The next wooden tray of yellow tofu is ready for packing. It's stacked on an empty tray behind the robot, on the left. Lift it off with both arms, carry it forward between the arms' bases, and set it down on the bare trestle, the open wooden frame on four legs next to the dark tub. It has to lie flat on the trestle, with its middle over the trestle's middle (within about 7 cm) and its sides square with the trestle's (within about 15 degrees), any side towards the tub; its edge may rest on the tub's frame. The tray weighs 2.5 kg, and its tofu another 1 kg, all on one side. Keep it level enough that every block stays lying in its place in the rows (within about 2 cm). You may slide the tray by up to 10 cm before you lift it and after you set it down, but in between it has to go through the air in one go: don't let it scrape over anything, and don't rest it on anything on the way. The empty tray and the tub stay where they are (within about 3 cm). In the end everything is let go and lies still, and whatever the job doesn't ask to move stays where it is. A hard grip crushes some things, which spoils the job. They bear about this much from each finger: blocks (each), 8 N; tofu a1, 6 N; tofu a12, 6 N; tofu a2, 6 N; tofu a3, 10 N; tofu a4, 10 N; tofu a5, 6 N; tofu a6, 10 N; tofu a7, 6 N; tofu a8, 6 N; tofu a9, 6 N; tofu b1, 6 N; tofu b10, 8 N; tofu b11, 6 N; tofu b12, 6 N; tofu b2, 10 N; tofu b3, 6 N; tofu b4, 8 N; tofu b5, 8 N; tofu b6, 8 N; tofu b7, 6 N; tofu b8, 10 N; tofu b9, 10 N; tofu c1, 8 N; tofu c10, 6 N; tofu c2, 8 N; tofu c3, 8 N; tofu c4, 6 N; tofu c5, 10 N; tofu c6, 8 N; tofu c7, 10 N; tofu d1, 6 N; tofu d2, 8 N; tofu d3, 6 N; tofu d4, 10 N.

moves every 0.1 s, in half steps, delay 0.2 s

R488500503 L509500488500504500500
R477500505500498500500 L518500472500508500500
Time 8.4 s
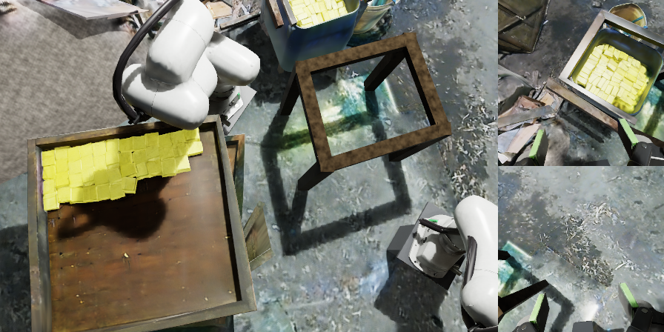C579 R749802328524589538584501446088e656754211 L528797474526588540584501445087e459755340

R448500511500494500500 L543500439500518500500
R428500516498492501500 L555500417498524501500
R406500519497492502500 L569500395497528502500
R402500520497492502500 L573500388497530502500
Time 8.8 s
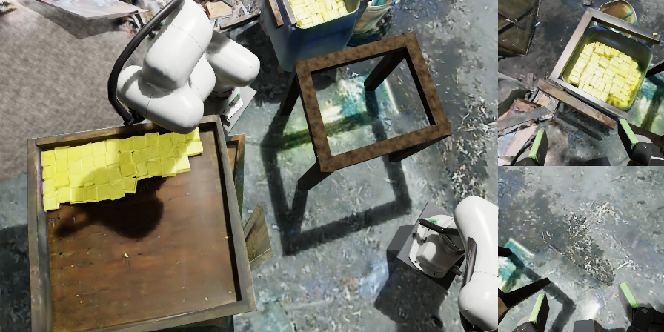C579 R741802330522590538586500449088e656758209 L535797464529588537577501436087e454759339

R399500519496490505500 L573500381496532505500
R401502518495490503500 L568502381494530506500
R401500518493490504500 L565500379492530507500
R400498516491490505500 L561498377494530509500
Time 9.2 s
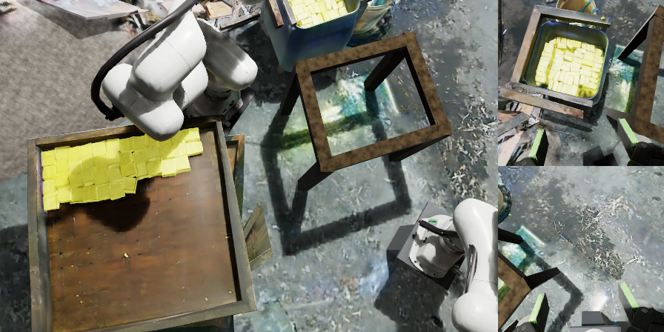C579 R720803334517591537590501455088e657762203 L550797440534590526560501420087e443766342

R400498512490490506500 L550498374494530509500
R400498512489492505500 L543500371495530510500
R397500508489492505500 L532500368495530510500
R399500503489492505500 L524500366496530512500
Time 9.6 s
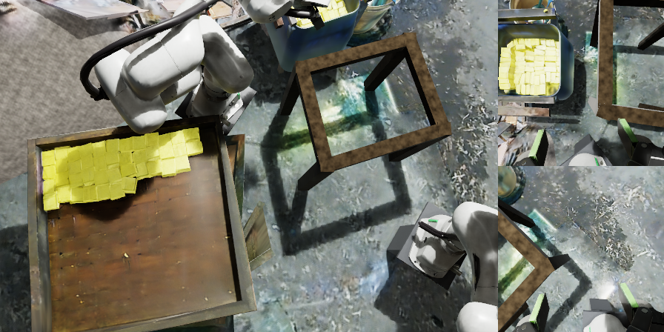C579 R700803337512594531593501462088e662762201 L561797414533593515539501408087e436766349

R400498497489490505500 L510500365496530512500
R399498496488490503500 L500500365497528514500
R399498491486492504500 L484498365497528514500
R400500486486492504500 L475498366498528515500
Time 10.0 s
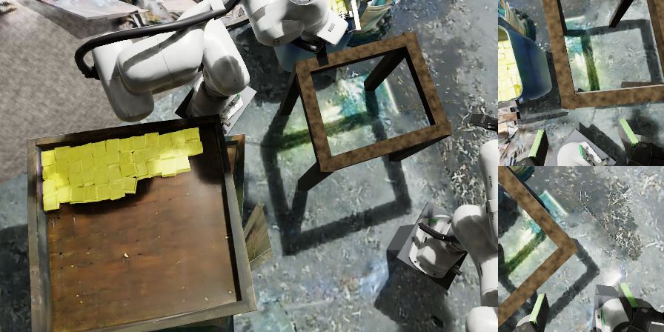C579 R679802337508597525595500469088e666759202 L563797386527596505518501402087e432764357

R401500483487492506500 L459500371498528515500
R401500480489492505500 L450500376499528514500
R402498477488492503500 L434500383500528512500
R400498479488492503500 L424500387501528513500
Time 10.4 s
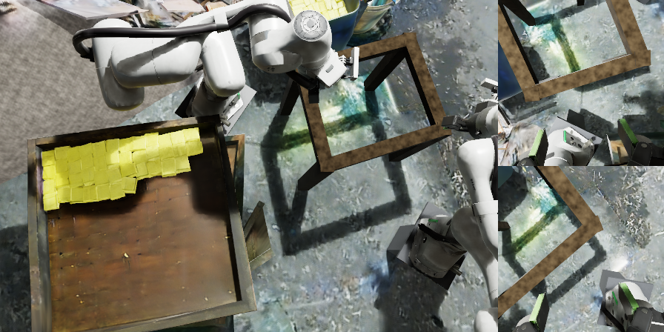C579 R659803333504599516597500475088e669755205 L555797359517599500496500400087e429764365

R399498477488490503500 L411500395503528512500
R402500477489490502500 L406498403502528511500
R403500475489492502500 L396498413501526509500
R403498475489492502500 L391500421502526508500
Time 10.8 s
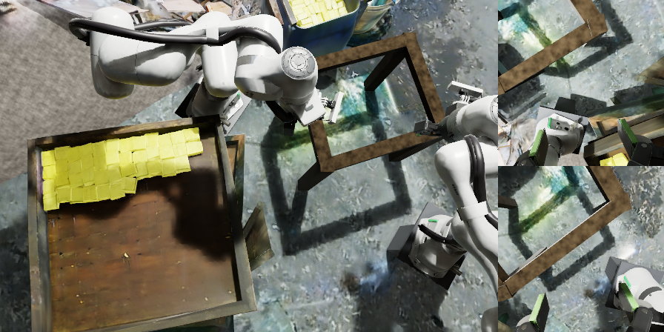C579 R639803328501600508598500482088e670750208 L538797337508600498475500403087e424765373

R402498477491492501500 L385502430504526507500
R402498477494492501500 L381500434504526507500
R401500476494492501500 L377500444501526506500
R402500473492492502500 L376500446500526504500
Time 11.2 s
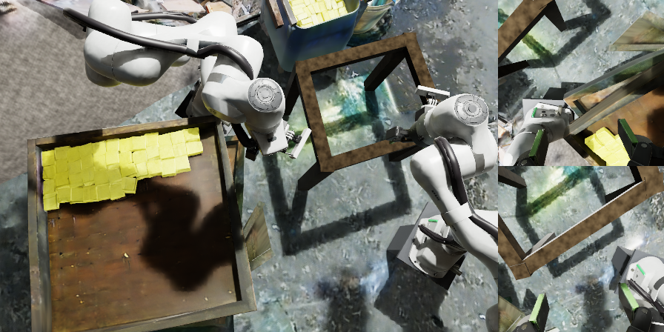C579 R619803323500600503599500489088e670746214 L514797322502600499456500410087e420770383

R401498476494494501500 L375502452500524500500
R402498477495494503500 L373502453499524498500
R402498477498492504500 L373500456498524497500
R400500479496492505500 L373502456497524499500
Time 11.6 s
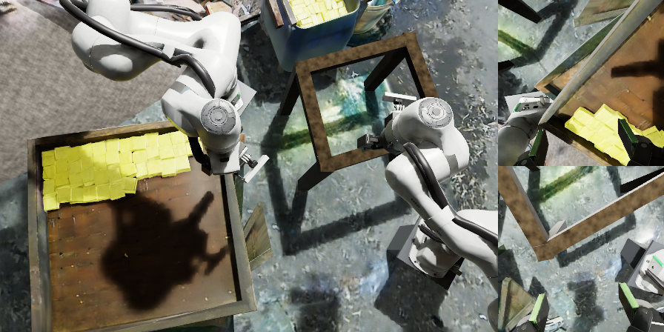C579 R599803317499600499600501494088e668742221 L488797311501600499439500421087e417775392

R403502479495494503500 L375502456497524499500
R400502479495494503500 L375504456496524498500
R400504479496492505500 L373506456498524497500
R399504477496492505500 L369508458498522497500
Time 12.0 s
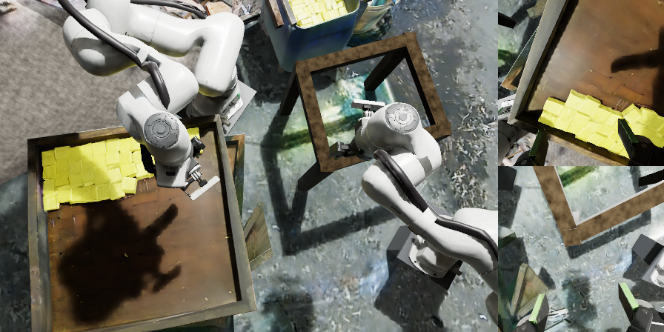C579 R579803312496600496600504500088e664739229 L462797302502600496425499434087e415780400

R402508477493494504500 L374508457496522498500
R400508479493494504500 L375508456496522498500
R401508480496494505500 L373512456496520498500e503496501
R400512479498494504500 L372514454496520498500e503492493
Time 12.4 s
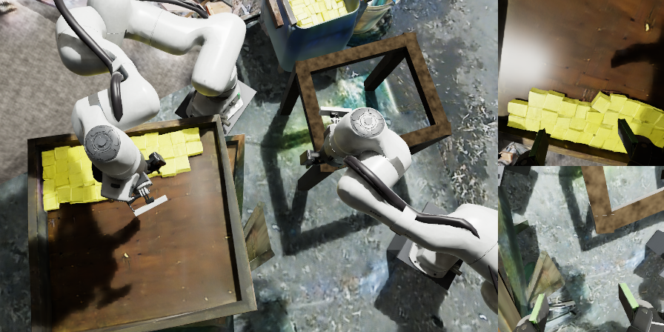C579 R559805307493599491600508505088e658738239 L435799294504600493415499448087e414782402

R399516477497494502500 L372514454496520500500
R399516477495494503500 L374516457496520500500
R402516477495494503500 L374520455497520499500
R403516475495494503500 L373520453497518499500
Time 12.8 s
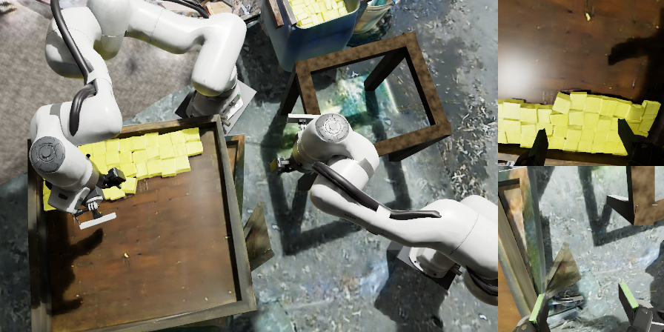C579 R539808302490599489599511509088e647742246 L408802285503599489408499462087e414782400

R401518476496494500500 L373520453498516501500
R402520477496494500500 L373522453500516500500
R407520477 L380524456500516500500
R414520477498496501500 L388522458499514498500
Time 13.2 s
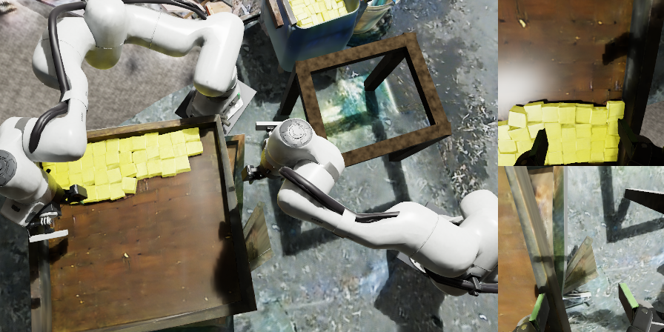C579 R519812297490598485598512514088e632753250 L382807276502599487403498474087e414782391

R430516481 L410520468500508500500
R442514486 L424516476500506500500
R464506491 L449510482
R474502492 L467506487
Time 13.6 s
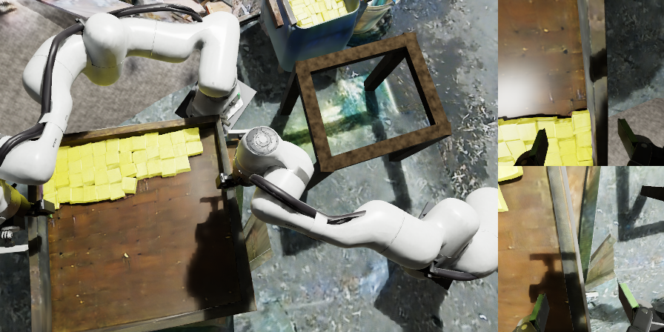C579 R504817294489598485598513515088e622764257 L363812269501599486402499482087e415782379

R489500497 L484502496
R496500498 L493500500
hold
hold
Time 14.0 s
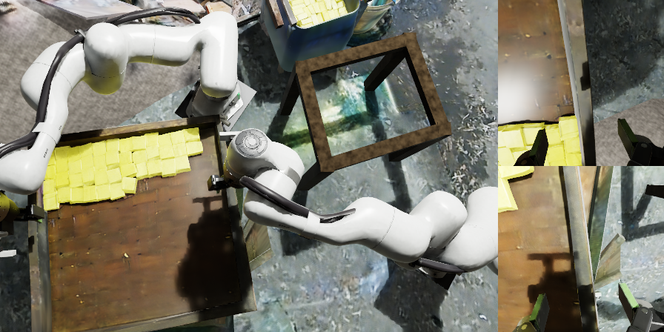C579 R501817293489598485598513515088e619768261 L359812268501599486402499482087e416782374

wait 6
R497514507 L497514507
R494528513501498497500 L494530513
R488552519502498496489 L490556518500500500489
R484566519502500496489 L488572514500502500489
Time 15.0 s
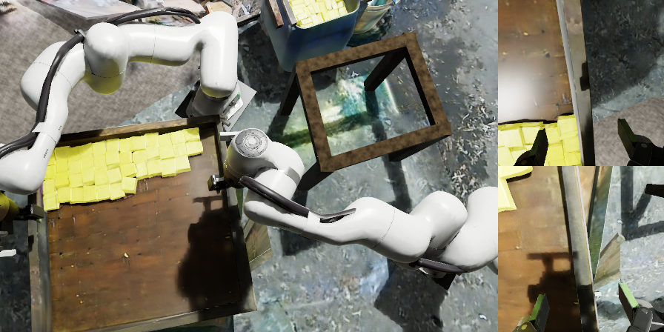C579 R501819294490598484598512515088e618770261 L358815269501599487402499482087e415784376

R487570510501500497480 L492578507500502500481
R492566502502498499489 L496574498498500501489
R498554497500500500486 L500560493498500501487
R499546494 L501550495
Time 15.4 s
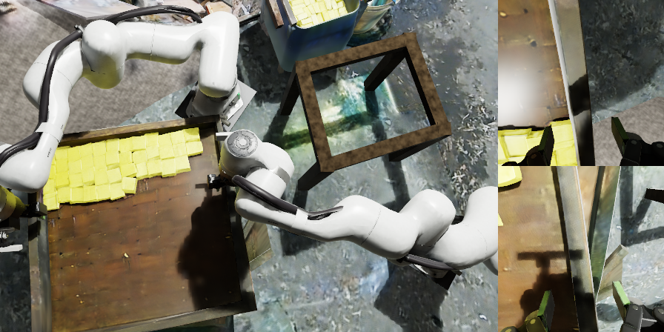C579 R499833296493599485598509516066e615775262 L356830271502599488402499482066e412790380

R498530497501500502460 L501530495498500501460
R498520501501498502460 L501520495498500501460e500496507
R498510501501498502460 L501508497498502501460e501490506
R498504501500500500460 L502502499500502500460
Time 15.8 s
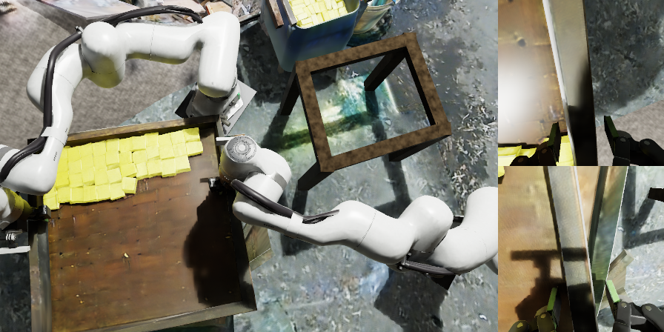C579 R500840295493599485598510516050e615776259 L356838270501599487402499482049e411793382

R497500502500500500460 L504496500500500500461
R503502501501500497470 L499498498498500501470
R505502501501500497473 L499500498498500501473
R505502501501500497473 L499500498498500501473
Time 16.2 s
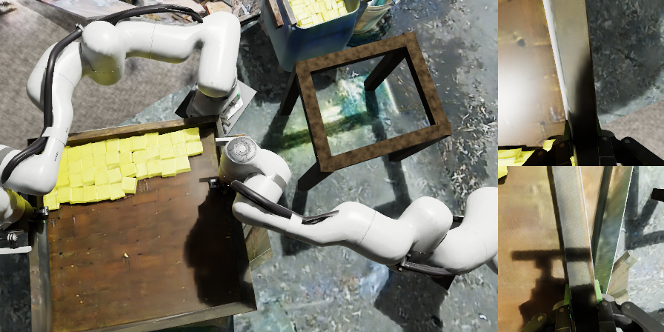C579 R499840295492599485598511516028e615776258 L357838271501599488402499482028e411792383

R505502501501500497473 L499500498498500501473
R505502501
R505502501
R505502501
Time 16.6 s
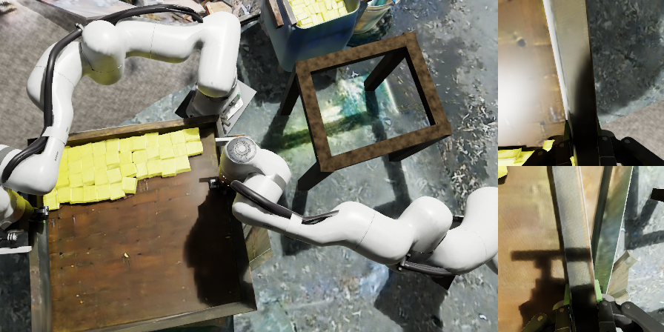C579 R499840295492599485598510516028e615776259 L357838271501599487402499482028e411792383

R505502501
R505502501
R505502501
R505502501
R505502501
R505502501
R505502501
R505498501 L499496498
R505494501 L499492498
R505488501 L499486498
R507484500 L499482498
R508478498 L499476498
R509472495 L499470498
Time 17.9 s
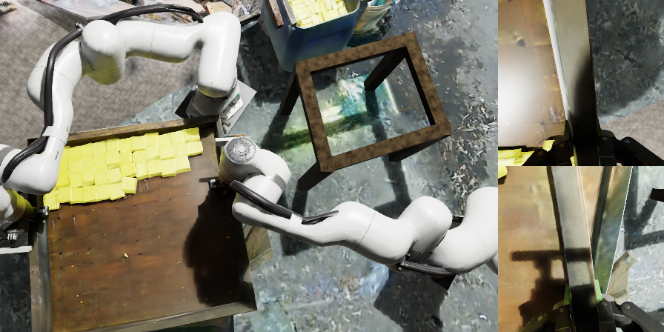C579 R499840295492599486598510515027e615776259 L357838271501599487402499482028e411792383

R509464492 L500462500500504500490
R509456492500502500490 L500456504
R513452490500504500490 L501454506
R515452486 L503456505500504500490
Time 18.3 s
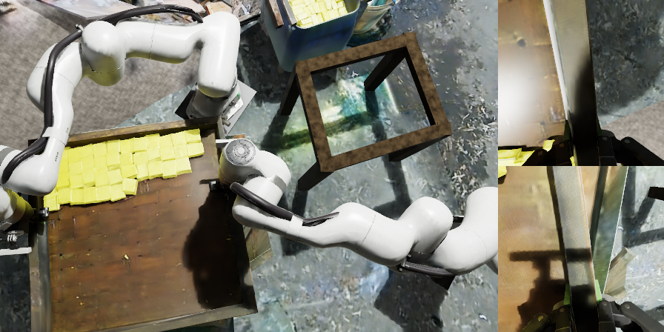C579 R500838293493599485598509515027e615775257 L357836270501599487401499483028e412791382

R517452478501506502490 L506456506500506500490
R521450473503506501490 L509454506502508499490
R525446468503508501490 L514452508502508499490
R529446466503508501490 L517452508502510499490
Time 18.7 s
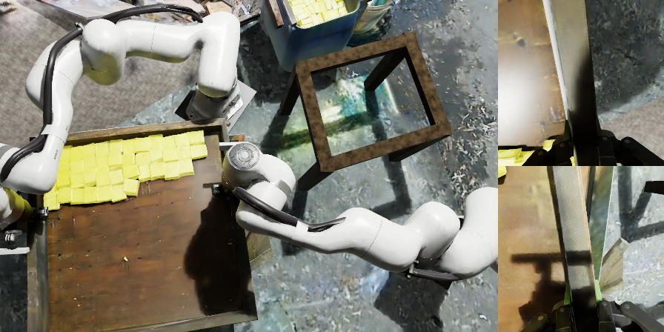C579 R502832288493599486599508511027e618770253 L359831270501599488401500487028e412789382

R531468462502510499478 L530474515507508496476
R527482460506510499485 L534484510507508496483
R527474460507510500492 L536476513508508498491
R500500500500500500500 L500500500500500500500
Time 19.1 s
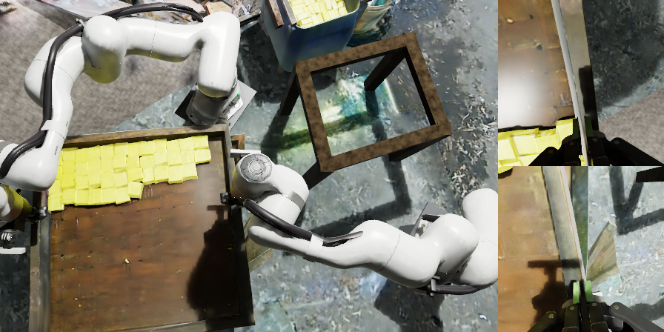C579 R508823281493599488600508505002e623764246 L362823271500599489400500494004e413785382

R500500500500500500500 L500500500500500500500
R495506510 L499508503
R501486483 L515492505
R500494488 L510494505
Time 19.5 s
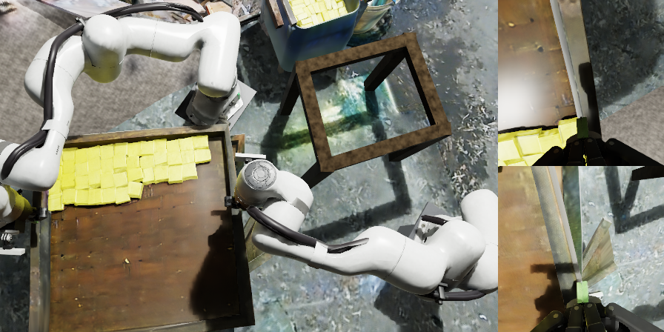C579 R510822280493599489600507503000e625762243 L363822271500599488400499496000e413784382

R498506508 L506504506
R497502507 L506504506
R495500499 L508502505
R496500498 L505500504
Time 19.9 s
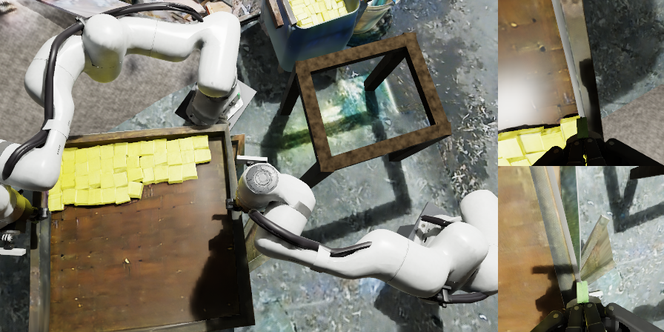C579 R510821279493599489600507503000e626761242 L363821271499599489400499496000e414784382

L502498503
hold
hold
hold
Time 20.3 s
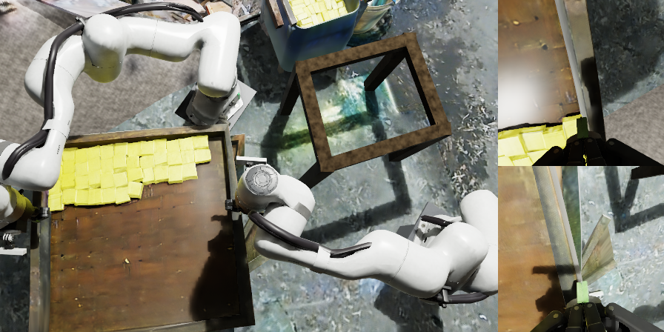C579 R510821278493599490600507503000e626762242 L364821271500599489400499496000e414784382

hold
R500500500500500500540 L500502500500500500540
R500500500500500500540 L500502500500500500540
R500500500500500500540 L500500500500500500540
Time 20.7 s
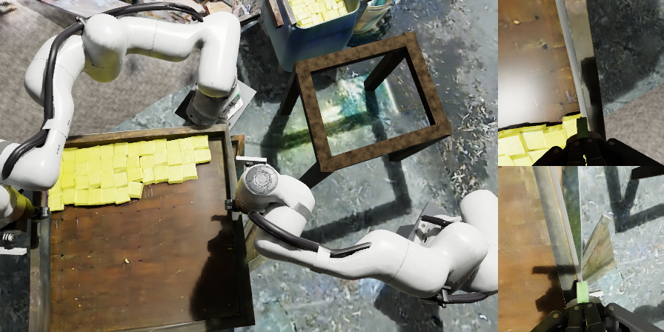C579 R510821278493599490600507503002e626762242 L364821271500599490400500495003e414784382

R500500500500500500540 L502500499500500500540
R500500500500500500540 L500500500500500500540
R500500500500500500532 L500500500500500500531
R500500500500500500522 L500500500500500500522
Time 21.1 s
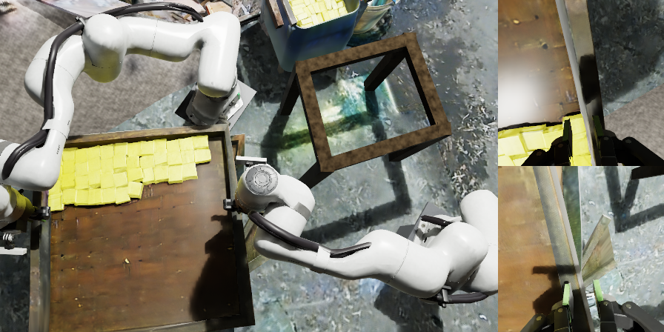C579 R510821278493599490600507503039e626762242 L364821271500599490400500495039e414784382

R500500500500500500513 L500500500500500500513
hold
hold
hold
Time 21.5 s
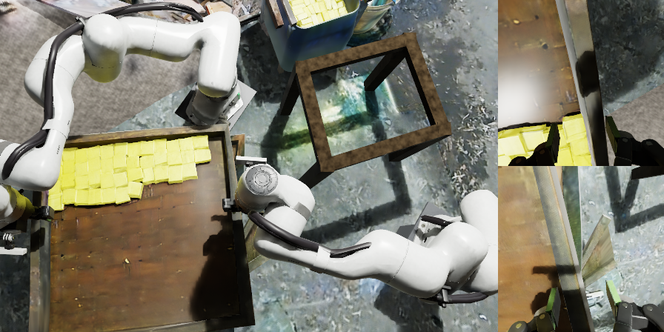C579 R510821278493599490600507503062e626762242 L364821271500599490400500495061e414784382

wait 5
R498502504
R497502507 L497502499
R491506512499498498500 L494504501500498500500
R488508514498496497500 L491508501498496501500
R483514522497494495500 L488512500497496499500
R479516527497492495500 L486516499497496499500
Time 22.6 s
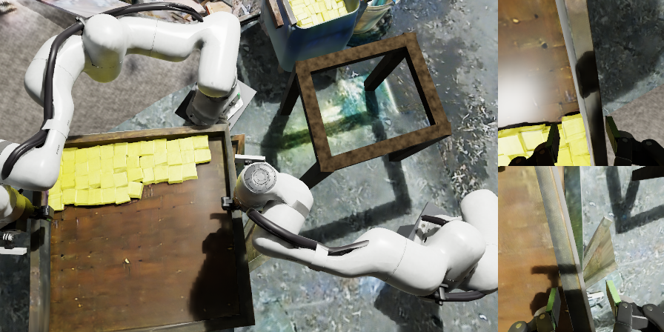C579 R509823280494599489600506504062e624764245 L363822272500599490400500494061e414784382

R476522531497492495500 L482524501497494499500
R473528533497492495500 L480528498498492501500
R480542521498494497500 L485544498
R488552507 L489554493498498501500
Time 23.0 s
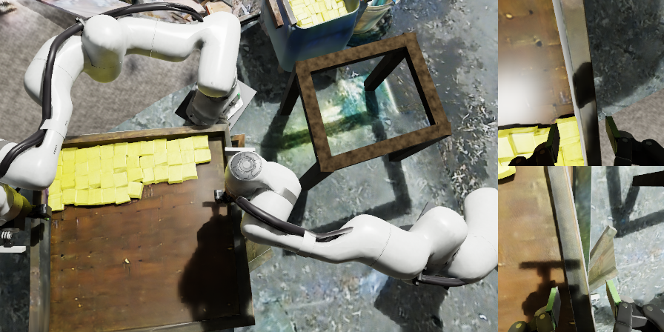C579 R504828287498599487600503509062e618771253 L360826272501599488401500490061e413787383

R498548492 L497552490
R498540489 L499544494
R502524496500498500460 L499526498498500501460
R501514502500498500460 L499518498498500501460
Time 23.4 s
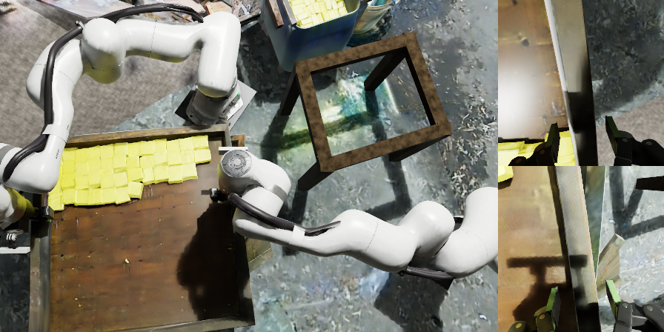C579 R502838287499599487599502511062e615776256 L359836271501599488401500488061e412791384

R500504500500500500460 L499508498500500500460
R500500500500500500460 L499504498500500500460
R500498500500500500461 L501500497500500500461
R500498500500500500471 L499500498500500500471
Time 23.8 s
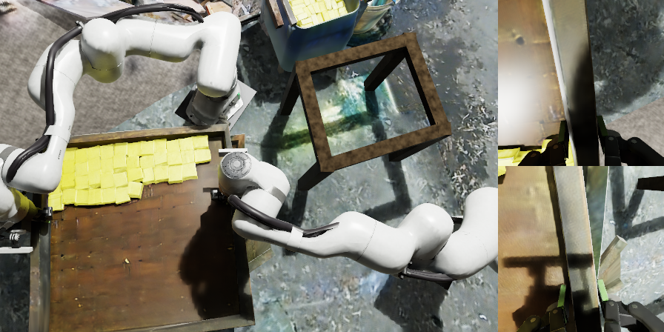C579 R502840287499599487599502511030e615776255 L359838271501599487401500488029e411792384

R500498500500500500475 L499500498500500500473
R500498500500500500475 L499500498500500500473
R500498500500500500475 L499500498500500500473
hold
R500494500 L499496498
R502490499 L499492498
R502486499 L500488500
R502482499 L500482500
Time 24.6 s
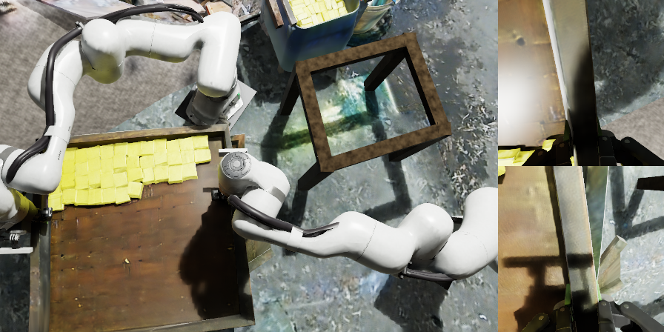C579 R502840287500599487599502511026e615776255 L359838271502599488401500488028e411792384

R503474498 L500476500
R503468498 L502470499
R505460497 L503460501
R507456496 L503454501498502501490
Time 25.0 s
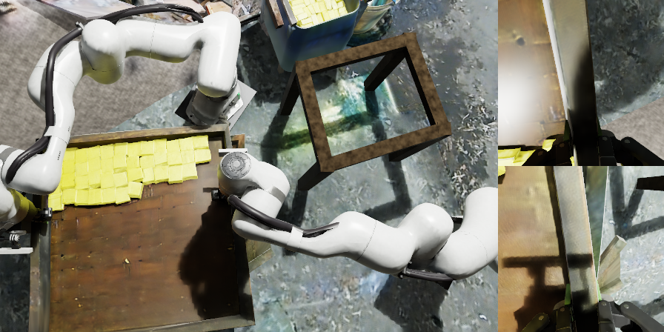C579 R503839287500599487599501511026e615776255 L359838270502599488401501488028e411792383

R509450492500502500490 L507448503
R513448490 L509448504
R518444487500504500490 L514444503498504501490
R522444487 L518440503501504502490
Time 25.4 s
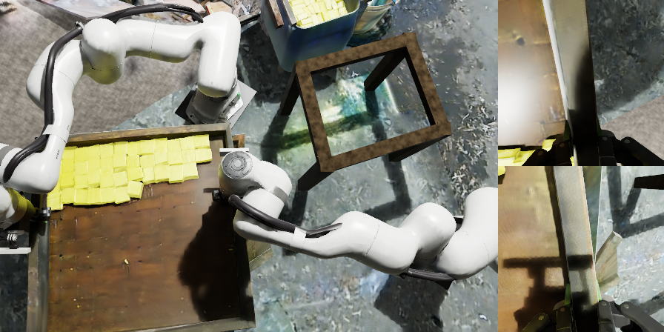C579 R504833286500599487599501510026e616774254 L360832271502599488401501489028e412789383

R530438484503504501490 L525438506501506502490
R535436484505504501490 L530436507503506501490
R536440483505506501490 L531438509503506501490
R535444484504506502490 L531442509
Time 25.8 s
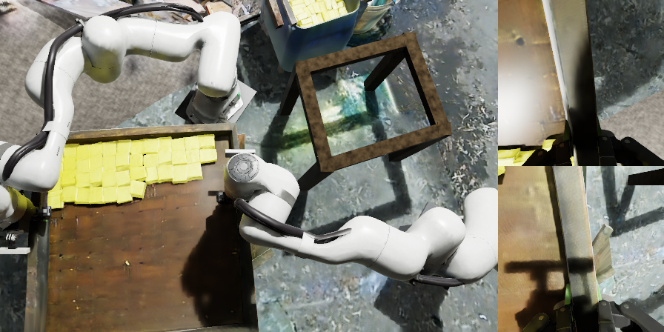C579 R508824283500599489600501508026e620768250 L364824272501599490400501492028e413785383

R535448488504504502490 L530446510501504502490
R536448490505504501490 L531446512503504501490e512462509
R537448492505504501490 L533444515505506501490e516458507
R539448491505504501490 L533442513504504502490
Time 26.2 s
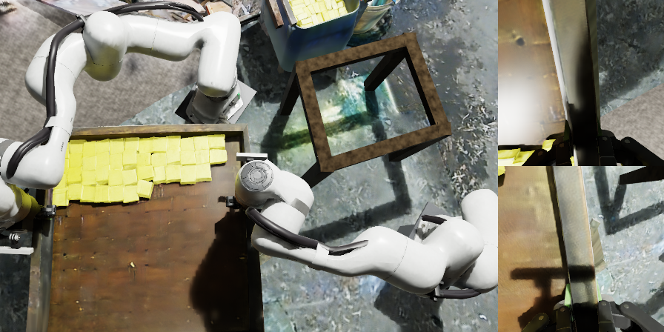C579 R515816280500600492600501504026e626762243 L371817273502600493400501495028e415781383

R542448493505504501490 L539444514503504501490
R545448494505504501490 L542444515503504501490
R539454495505504501490 L535448516503504501490
R533460501 L529452513
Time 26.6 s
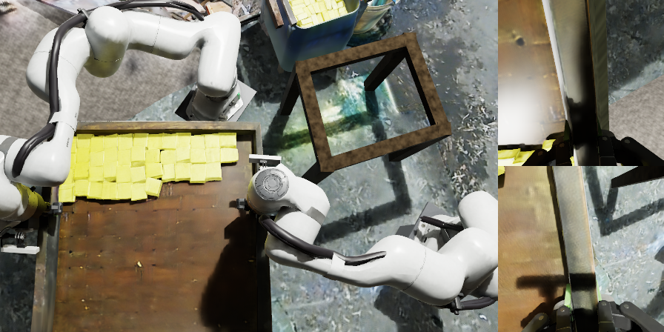C579 R522808278500600496600500502026e632756238 L378809275501600497400501498028e417775384

R523470503 L518466510501502502490
R517476501501502502490 L514472508
R512482500 L507476508
R507484500 L503478505
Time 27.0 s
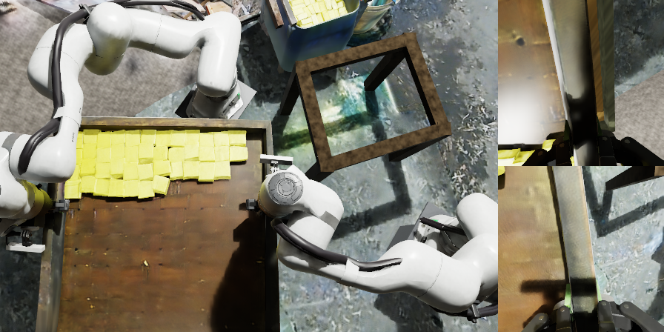C579 R527804278499600497600501500026e636753235 L382805277501600499400501499028e418773384

R504486502 L499482503
R504486502 L499482503
R504486502 L499482503
R504486502 L499482503
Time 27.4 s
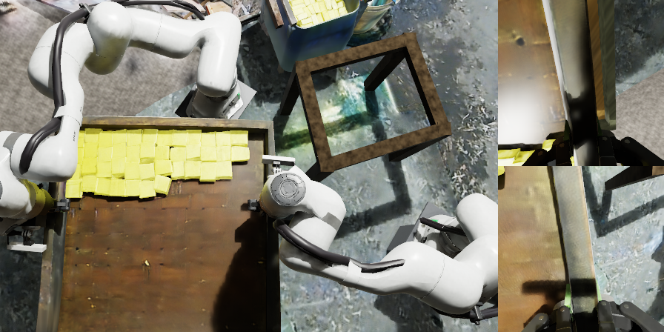C579 R527804278499600497600501500026e637753235 L383804277501600499400501499028e418772384

R504488502 L499486503
R503494501 L498494501
hold
L496498500
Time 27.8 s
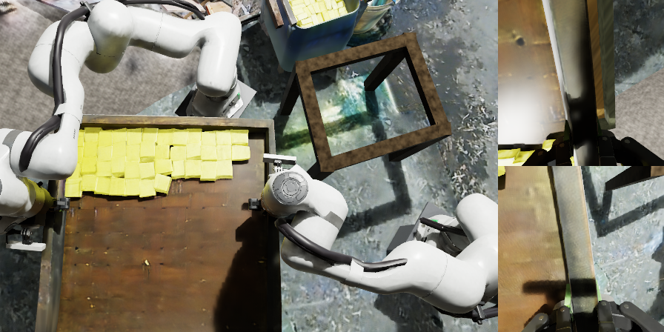C579 R527803278499600497600501500026e638752235 L383802278501600498400501499028e419771385

L497498499
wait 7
R507494500 L504494502
R514488501 L510488505
R529478501502500499490 L525476511503502501490
R539470499504502500490 L535470516
R550464502 L546462521504504500490
R555462502502502499490 L551460523503504501490
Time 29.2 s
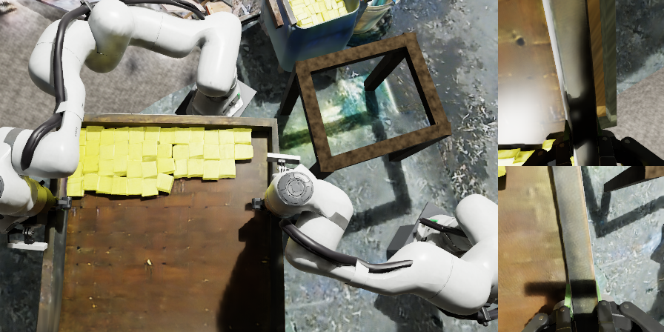C579 R532798278498600499600502499026e642750233 L387798279500600499400500500028e420770386

R560460506500502500490 L555460525503504501490
R560460506 L556462527
R560462506500502500490 L554464528500504500490
R558464507500502500490 L553464529
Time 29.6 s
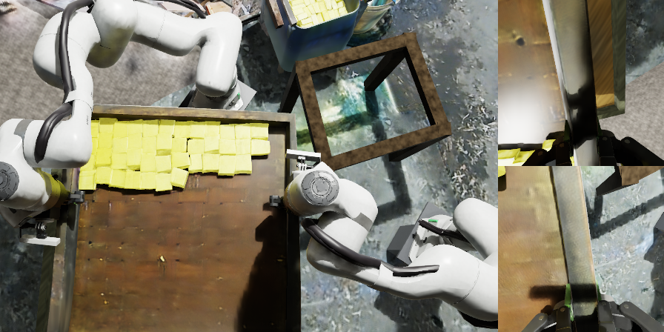C579 R543790279498600500600502497026e650745231 L399789282500600500400500502028e422765388

R557464510502502499490 L554466531500504500490
R558464511 L554464531
R559462513502502499490 L554466531500504500490
R559464516 L554466531
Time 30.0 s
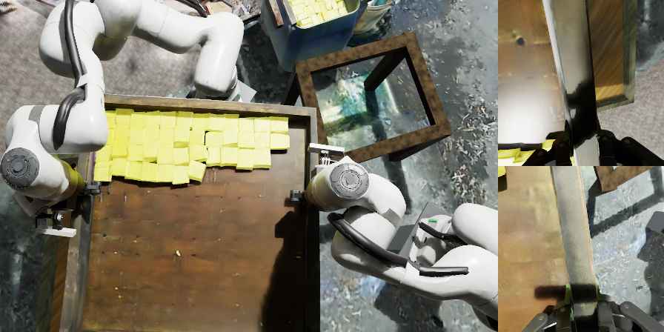C579 R554783282498600500600502496026e658741229 L410782287500600500400500503028e424762393

R560464518 L555468532
R559466520 L553468533502504499490
R557466521502502499490 L552470536
R557466521 L552470536
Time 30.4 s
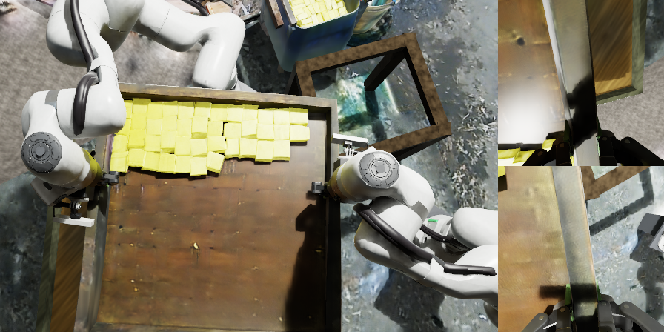C579 R566776286498600499600502495026e665740227 L422775293500600500400500504028e426760396

R558466526 L552470536
R559466528 L552470536
R558466530 L552470539
R559468532 L553472541
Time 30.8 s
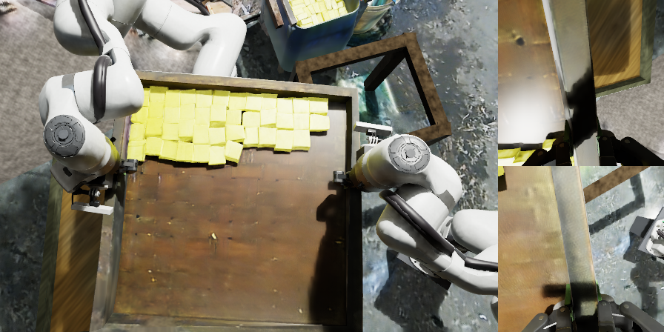C579 R578770292498600499600501494026e669739226 L434769299500600500400500505028e428757400

R557468533 L551474542
R556470534 L550476540
R554470535 L548476541
R553472538 L546476542
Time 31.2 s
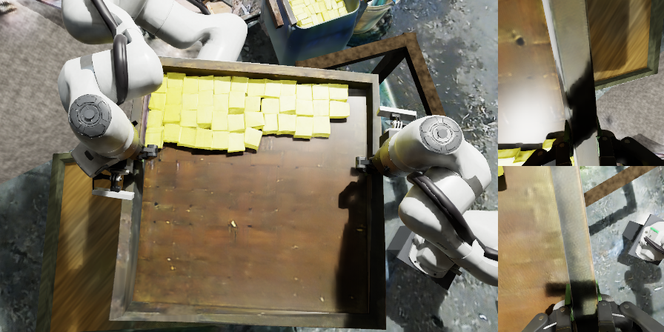C579 R589765299499600499600501494026e671738226 L445763306500600500400500505028e430756403

R553472541 L548478544
R552474543503498501490 L545480543
R550474544 L545482543500500500490
R550476547503496501490 L543482544
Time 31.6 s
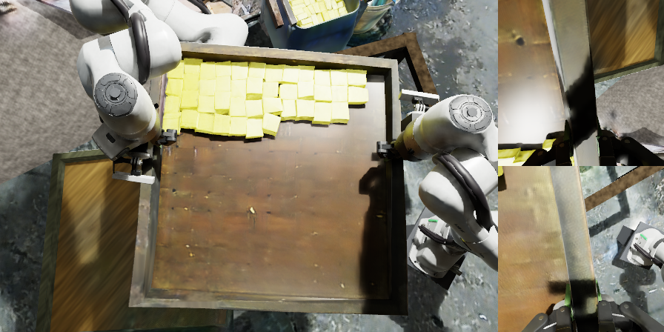C579 R600761307498600499600501494026e673737227 L456759314500600500400500504028e432754406

R548476548 L542486547
R548478548 L540488546
R546480549504496500490 L540490546501500497490
R546480552 L540492546
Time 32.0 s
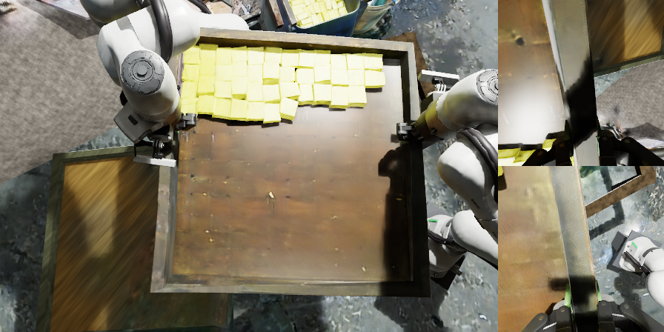C579 R611758318498600498600502495026e674735231 L467756322499600500400499503028e433753409

R544480553 L538492547
R544484553504496500490 L537494550501500497490
R543486556 L536496548
R543488556504496500490 L536500548502500499490
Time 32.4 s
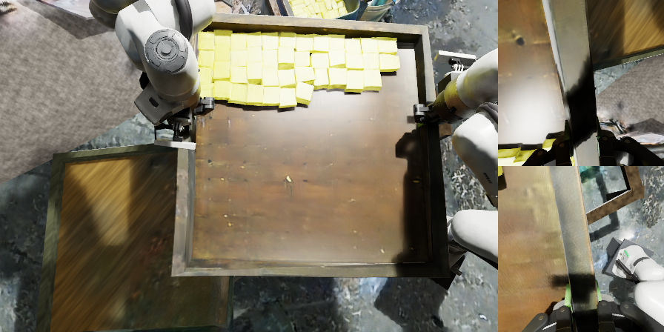C579 R620757328498600498600502497026e675733236 L476754331499600500400499501028e434753412

R540490555504496500490 L535502546500500500490
R541490557504496500490 L533504548499500498490
R539492556504496500490 L532506546501500497490
R540492558504494500490 L534508545501500497490
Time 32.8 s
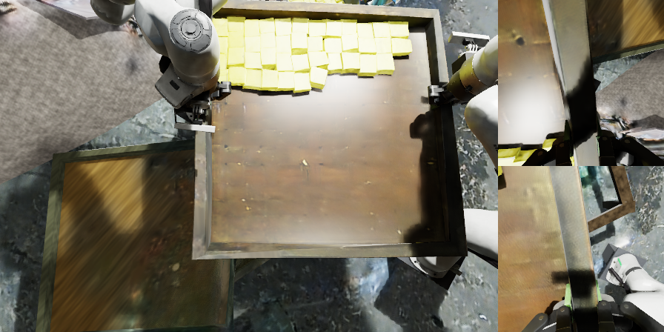C579 R629757340498600498600502499026e676731242 L485755340499600500400499499028e435754415

R540494558504494500490 L533508543501498497490
R541494557504494500490 L536508544
R539496556506494499490 L533510543501500497490
R539498553506494499490 L535512542501500497490
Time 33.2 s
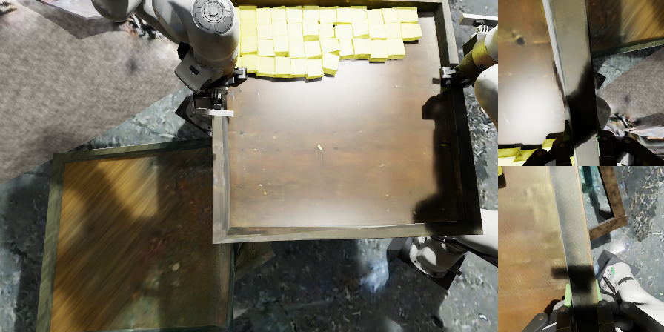C579 R638759352498600497600502501026e677729249 L494756348499600500400499496028e435755418

R539498553506494499490 L536512539501500497490
R542500554505494501490 L537514538501498497490
R542498554505494501490 L538514535
R541500552504494500490 L538516535501498497490
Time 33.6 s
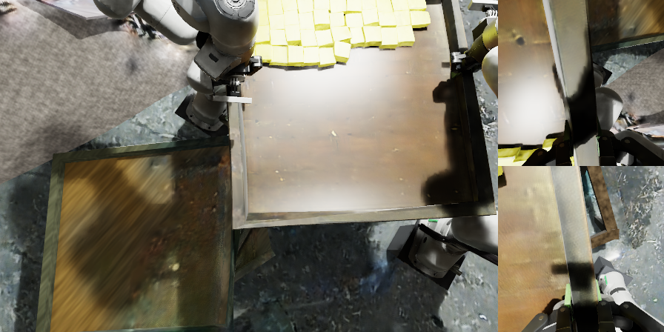C579 R647763363498600498600502504026e679728256 L503759356499600500400499494028e435756420

R543500551504496500490 L540518534
R543504551504494500490 L539518533501500497490
R543504549507494500490 L539518530502500499490
R544506546507494500490 L541520525502498499490
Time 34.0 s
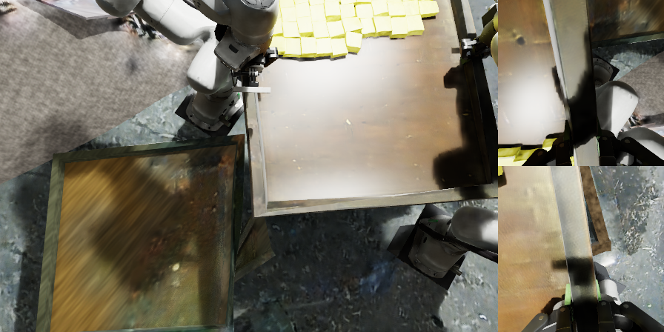C579 R656767373498600497600502507026e681728263 L513764362499600499400499491028e436756421

R546510545505494501490 L542520523
R545514543504494500490 L541524522501498497490
R544518541505494501490 L540528520502498499490e495500491
R542520538505494501490 L538530517
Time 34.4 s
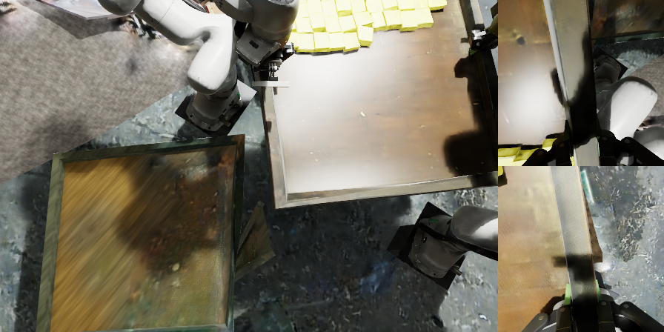C579 R666773382497600496599503510026e683728268 L523769367498600499401498488028e437755421

R541522533505494501490 L540530516500500500490
R539528533504494500490 L538534512500500500490
R535532530505494501490 L533538508500500500490
R532534530505494501490 L531540505500498500490
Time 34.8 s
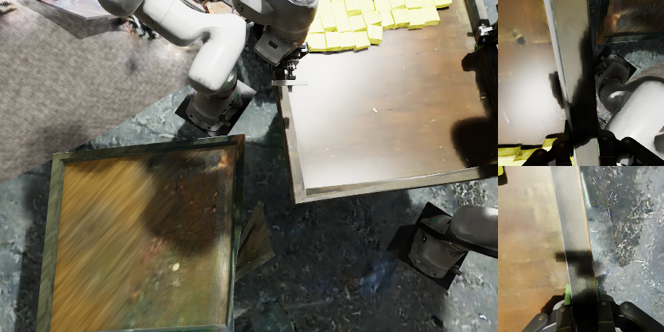C579 R675782389496600496599504513026e685728273 L532777370497600498401497485028e437753420

R530536526505494501490 L529542501
R527538528505494501490 L526544501500498500490
R521538527505494501490 L524546497502498499490
R518542526505492501490 L519548493502498499490
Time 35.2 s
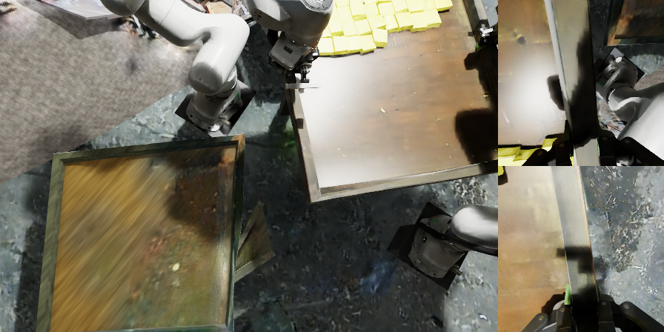C579 R682794394495600495599506516026e687729278 L540787370496600497402496482028e439752419

R513542525505492501490 L517552490501498497490
R510544524505492501490 L513550490499498498490
R507544524504492500490 L512552488499498498490e493500485
R506546522505492501490 L511552487502496499490e494498483
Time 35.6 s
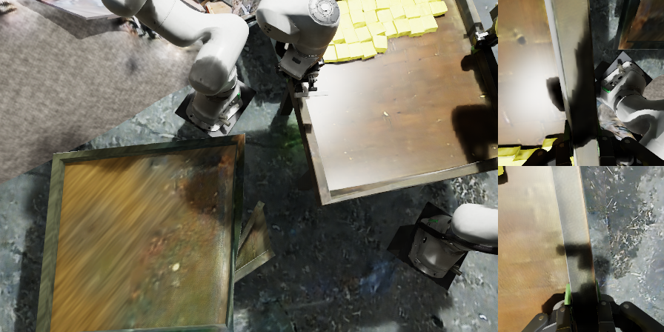C579 R686808398494600494598507520026e689730282 L545799368496600496403495478028e440750417

R504544521505492501490 L508554486
R501546518505494501490 L504558488502498499490
R500546516504494500490 L503560489
R499546517506496499490 L503560489501500497490
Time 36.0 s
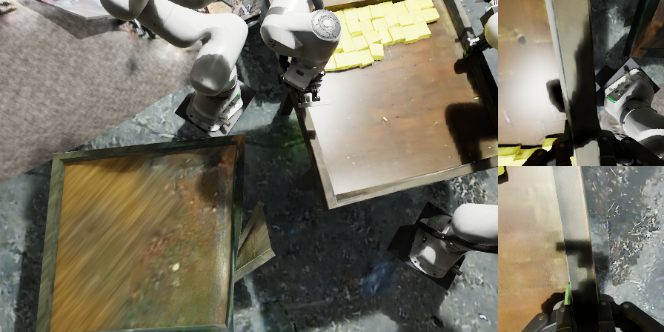C579 R687822401494600493597508524026e691731288 L548812366495600496404494474028e440749415

R499548517507496500490 L502562492
R497546514507496500490 L499560494502500499490
R497540511505498501490 L500554496
R497516511 L498532497
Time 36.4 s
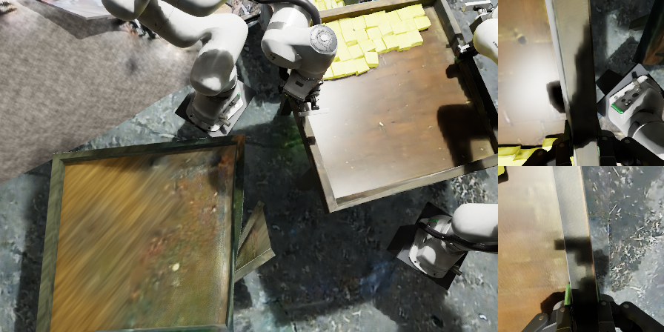C579 R688837402494600493596508526026e693733292 L549826365495600496404494472028e442748414

R497506511506498499490 L497524499
R496502509506500499490 L496520500
R496510509506500499490 L496528500
R498508508 L497522499
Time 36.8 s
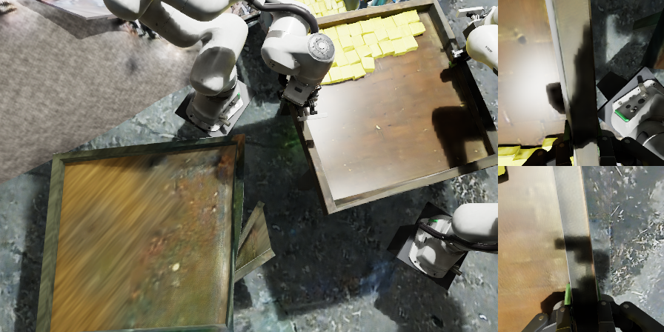C579 R688844403494600493596508527026e694734295 L549834364495600495405494471028e443746414

R497502511505498501490 L498514501
R497500511 L498510501
R497506511 L498512501
R497514511 L498516501
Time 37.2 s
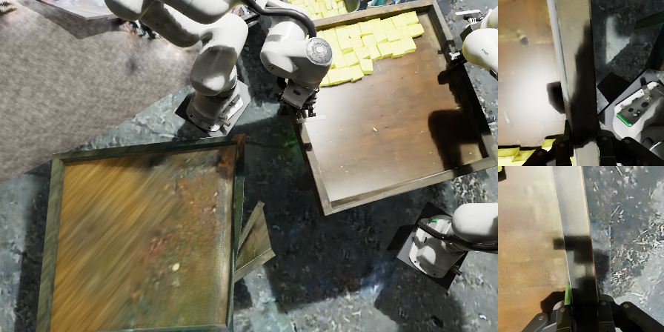C579 R688847403494600493596507527026e694735296 L549838364495600495405494471028e443746413

R497518511 L498522501
R497524511 L498526501e497498488
R497524511 L498526501e497498488
R497524511 L498526501
R497524511 L498526501
R497524511 L498526501
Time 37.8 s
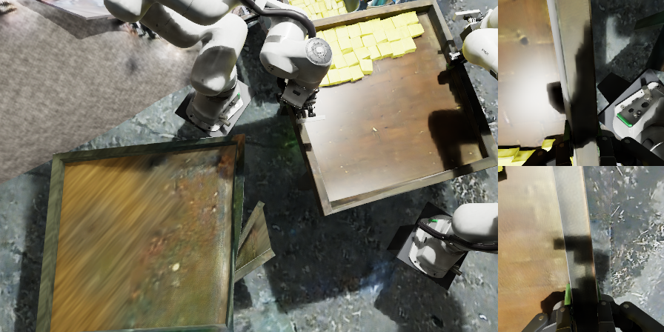C579 R688847403494600493596508527026e694735296 L549838364495600495405494471028e443746412

R497524511 L498526501
R497524511 L498526501
R497524511 L498526501
R497524511 L498526501
R497524511 L498526501
R497524511 L498526501
R497524511 L498526501
R497524511 L498526501
R497524511 L498526501
R499510505503500501540 L499510503502502499540
R498496501500500500540 L501492502500500500540
R498496501500500500540 L501490502500500500540
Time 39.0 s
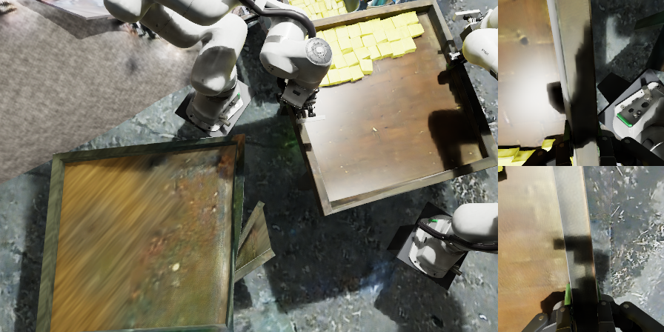C579 R688847403494600493596508527026e694735296 L549838364495600495405494471028e443746412

R493486504503500501540 L491498505503504501540
R489482502503500501540 L489506505503504501540
R490482499503500501535 L490502506503504501533
R491464501503498501526 L491482505503504501524
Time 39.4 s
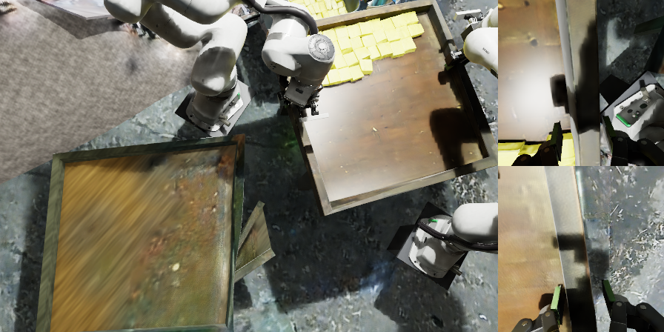C579 R689847403495600492596507527062e694735296 L550835364495600494405493469063e443746412

R489450502503498501517 L489468505503506501515
R489432502501500502508 L489450505504506500506
R488424500 L487442506504504500500
R489422502 L490438506504504500500
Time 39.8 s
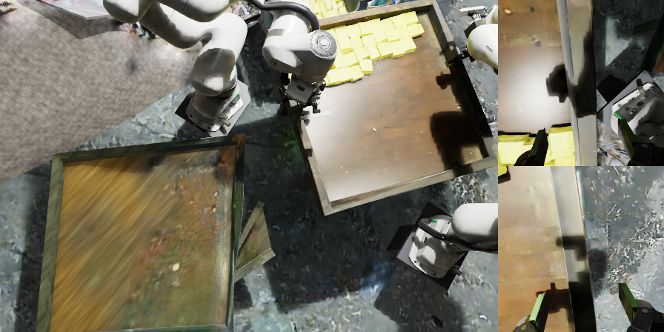C579 R689839403495600492596507527088e693734294 L550827364495600493405494469087e442746412

R490424499 L491440505504504502500
R488440500 L490456506504504502500
R488450500 L491466505504504502500
R489466502 L491484505504504500500
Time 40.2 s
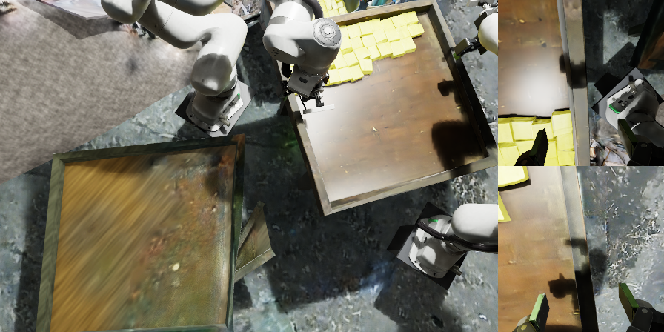C579 R689825403495600492596507526088e692732291 L550813364495600493405493469087e441747412

R489474502 L493490504504504500500
R490484499 L491502505504504500500
R490492499 L491508505504504502500
R490494499 L491512505504504502500
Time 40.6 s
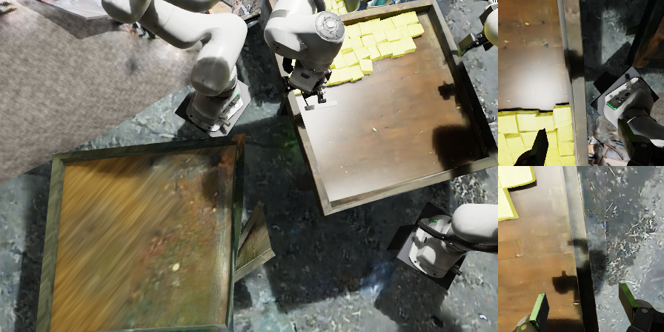C579 R689820403495600491596507526088e692732290 L550808364496600493405494469087e441747412

R488494500 L493512504503504501500
R489494502 L492510502504506500500
R489494502 L492510502504506500500
R493496500 L494508501
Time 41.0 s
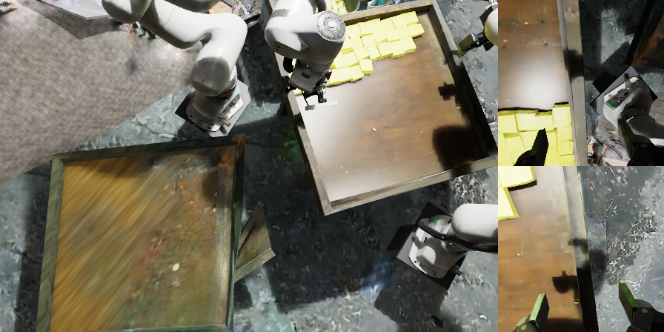C579 R688820403495600492596507526088e692732290 L549809364495600494405493469087e441747412

R496500500 L497504502
hold
hold
hold
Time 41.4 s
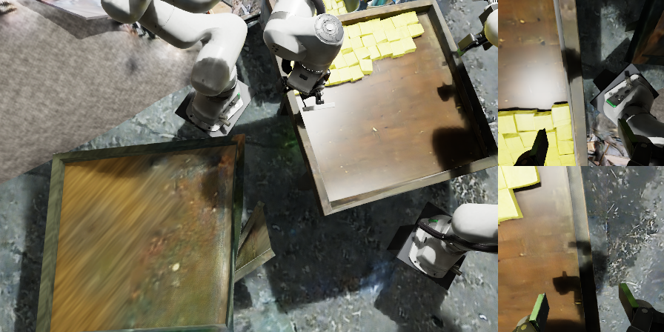C579 R688820403494600493596507527088e692732289 L549810364495600495405494471087e441747412

hold
hold
hold
hold
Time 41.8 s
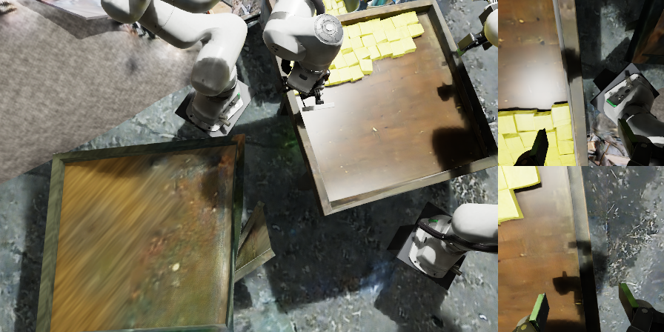C579 R688820403494600493596507527088e692732289 L549810364495600496405494471087e441747412

hold
hold
hold
hold
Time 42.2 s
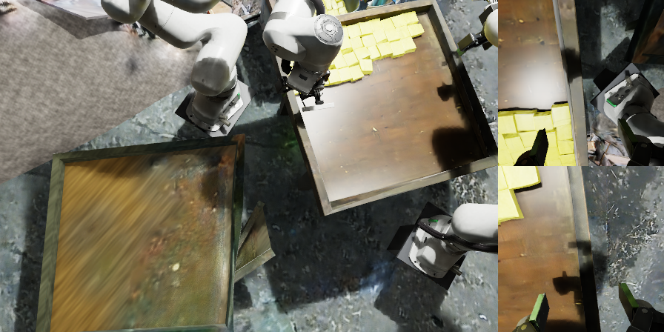C579 R688820403494600493596507527088e692732289 L548810364495600496405494471087e441747412

hold
hold
hold
hold
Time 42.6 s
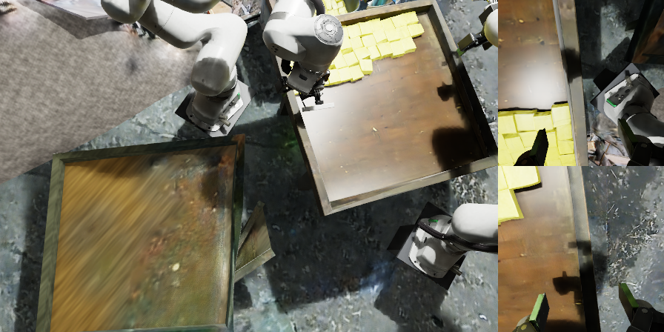C579 R688820403494600493596507527088e692732289 L548810364495600496405494471087e441747412

done
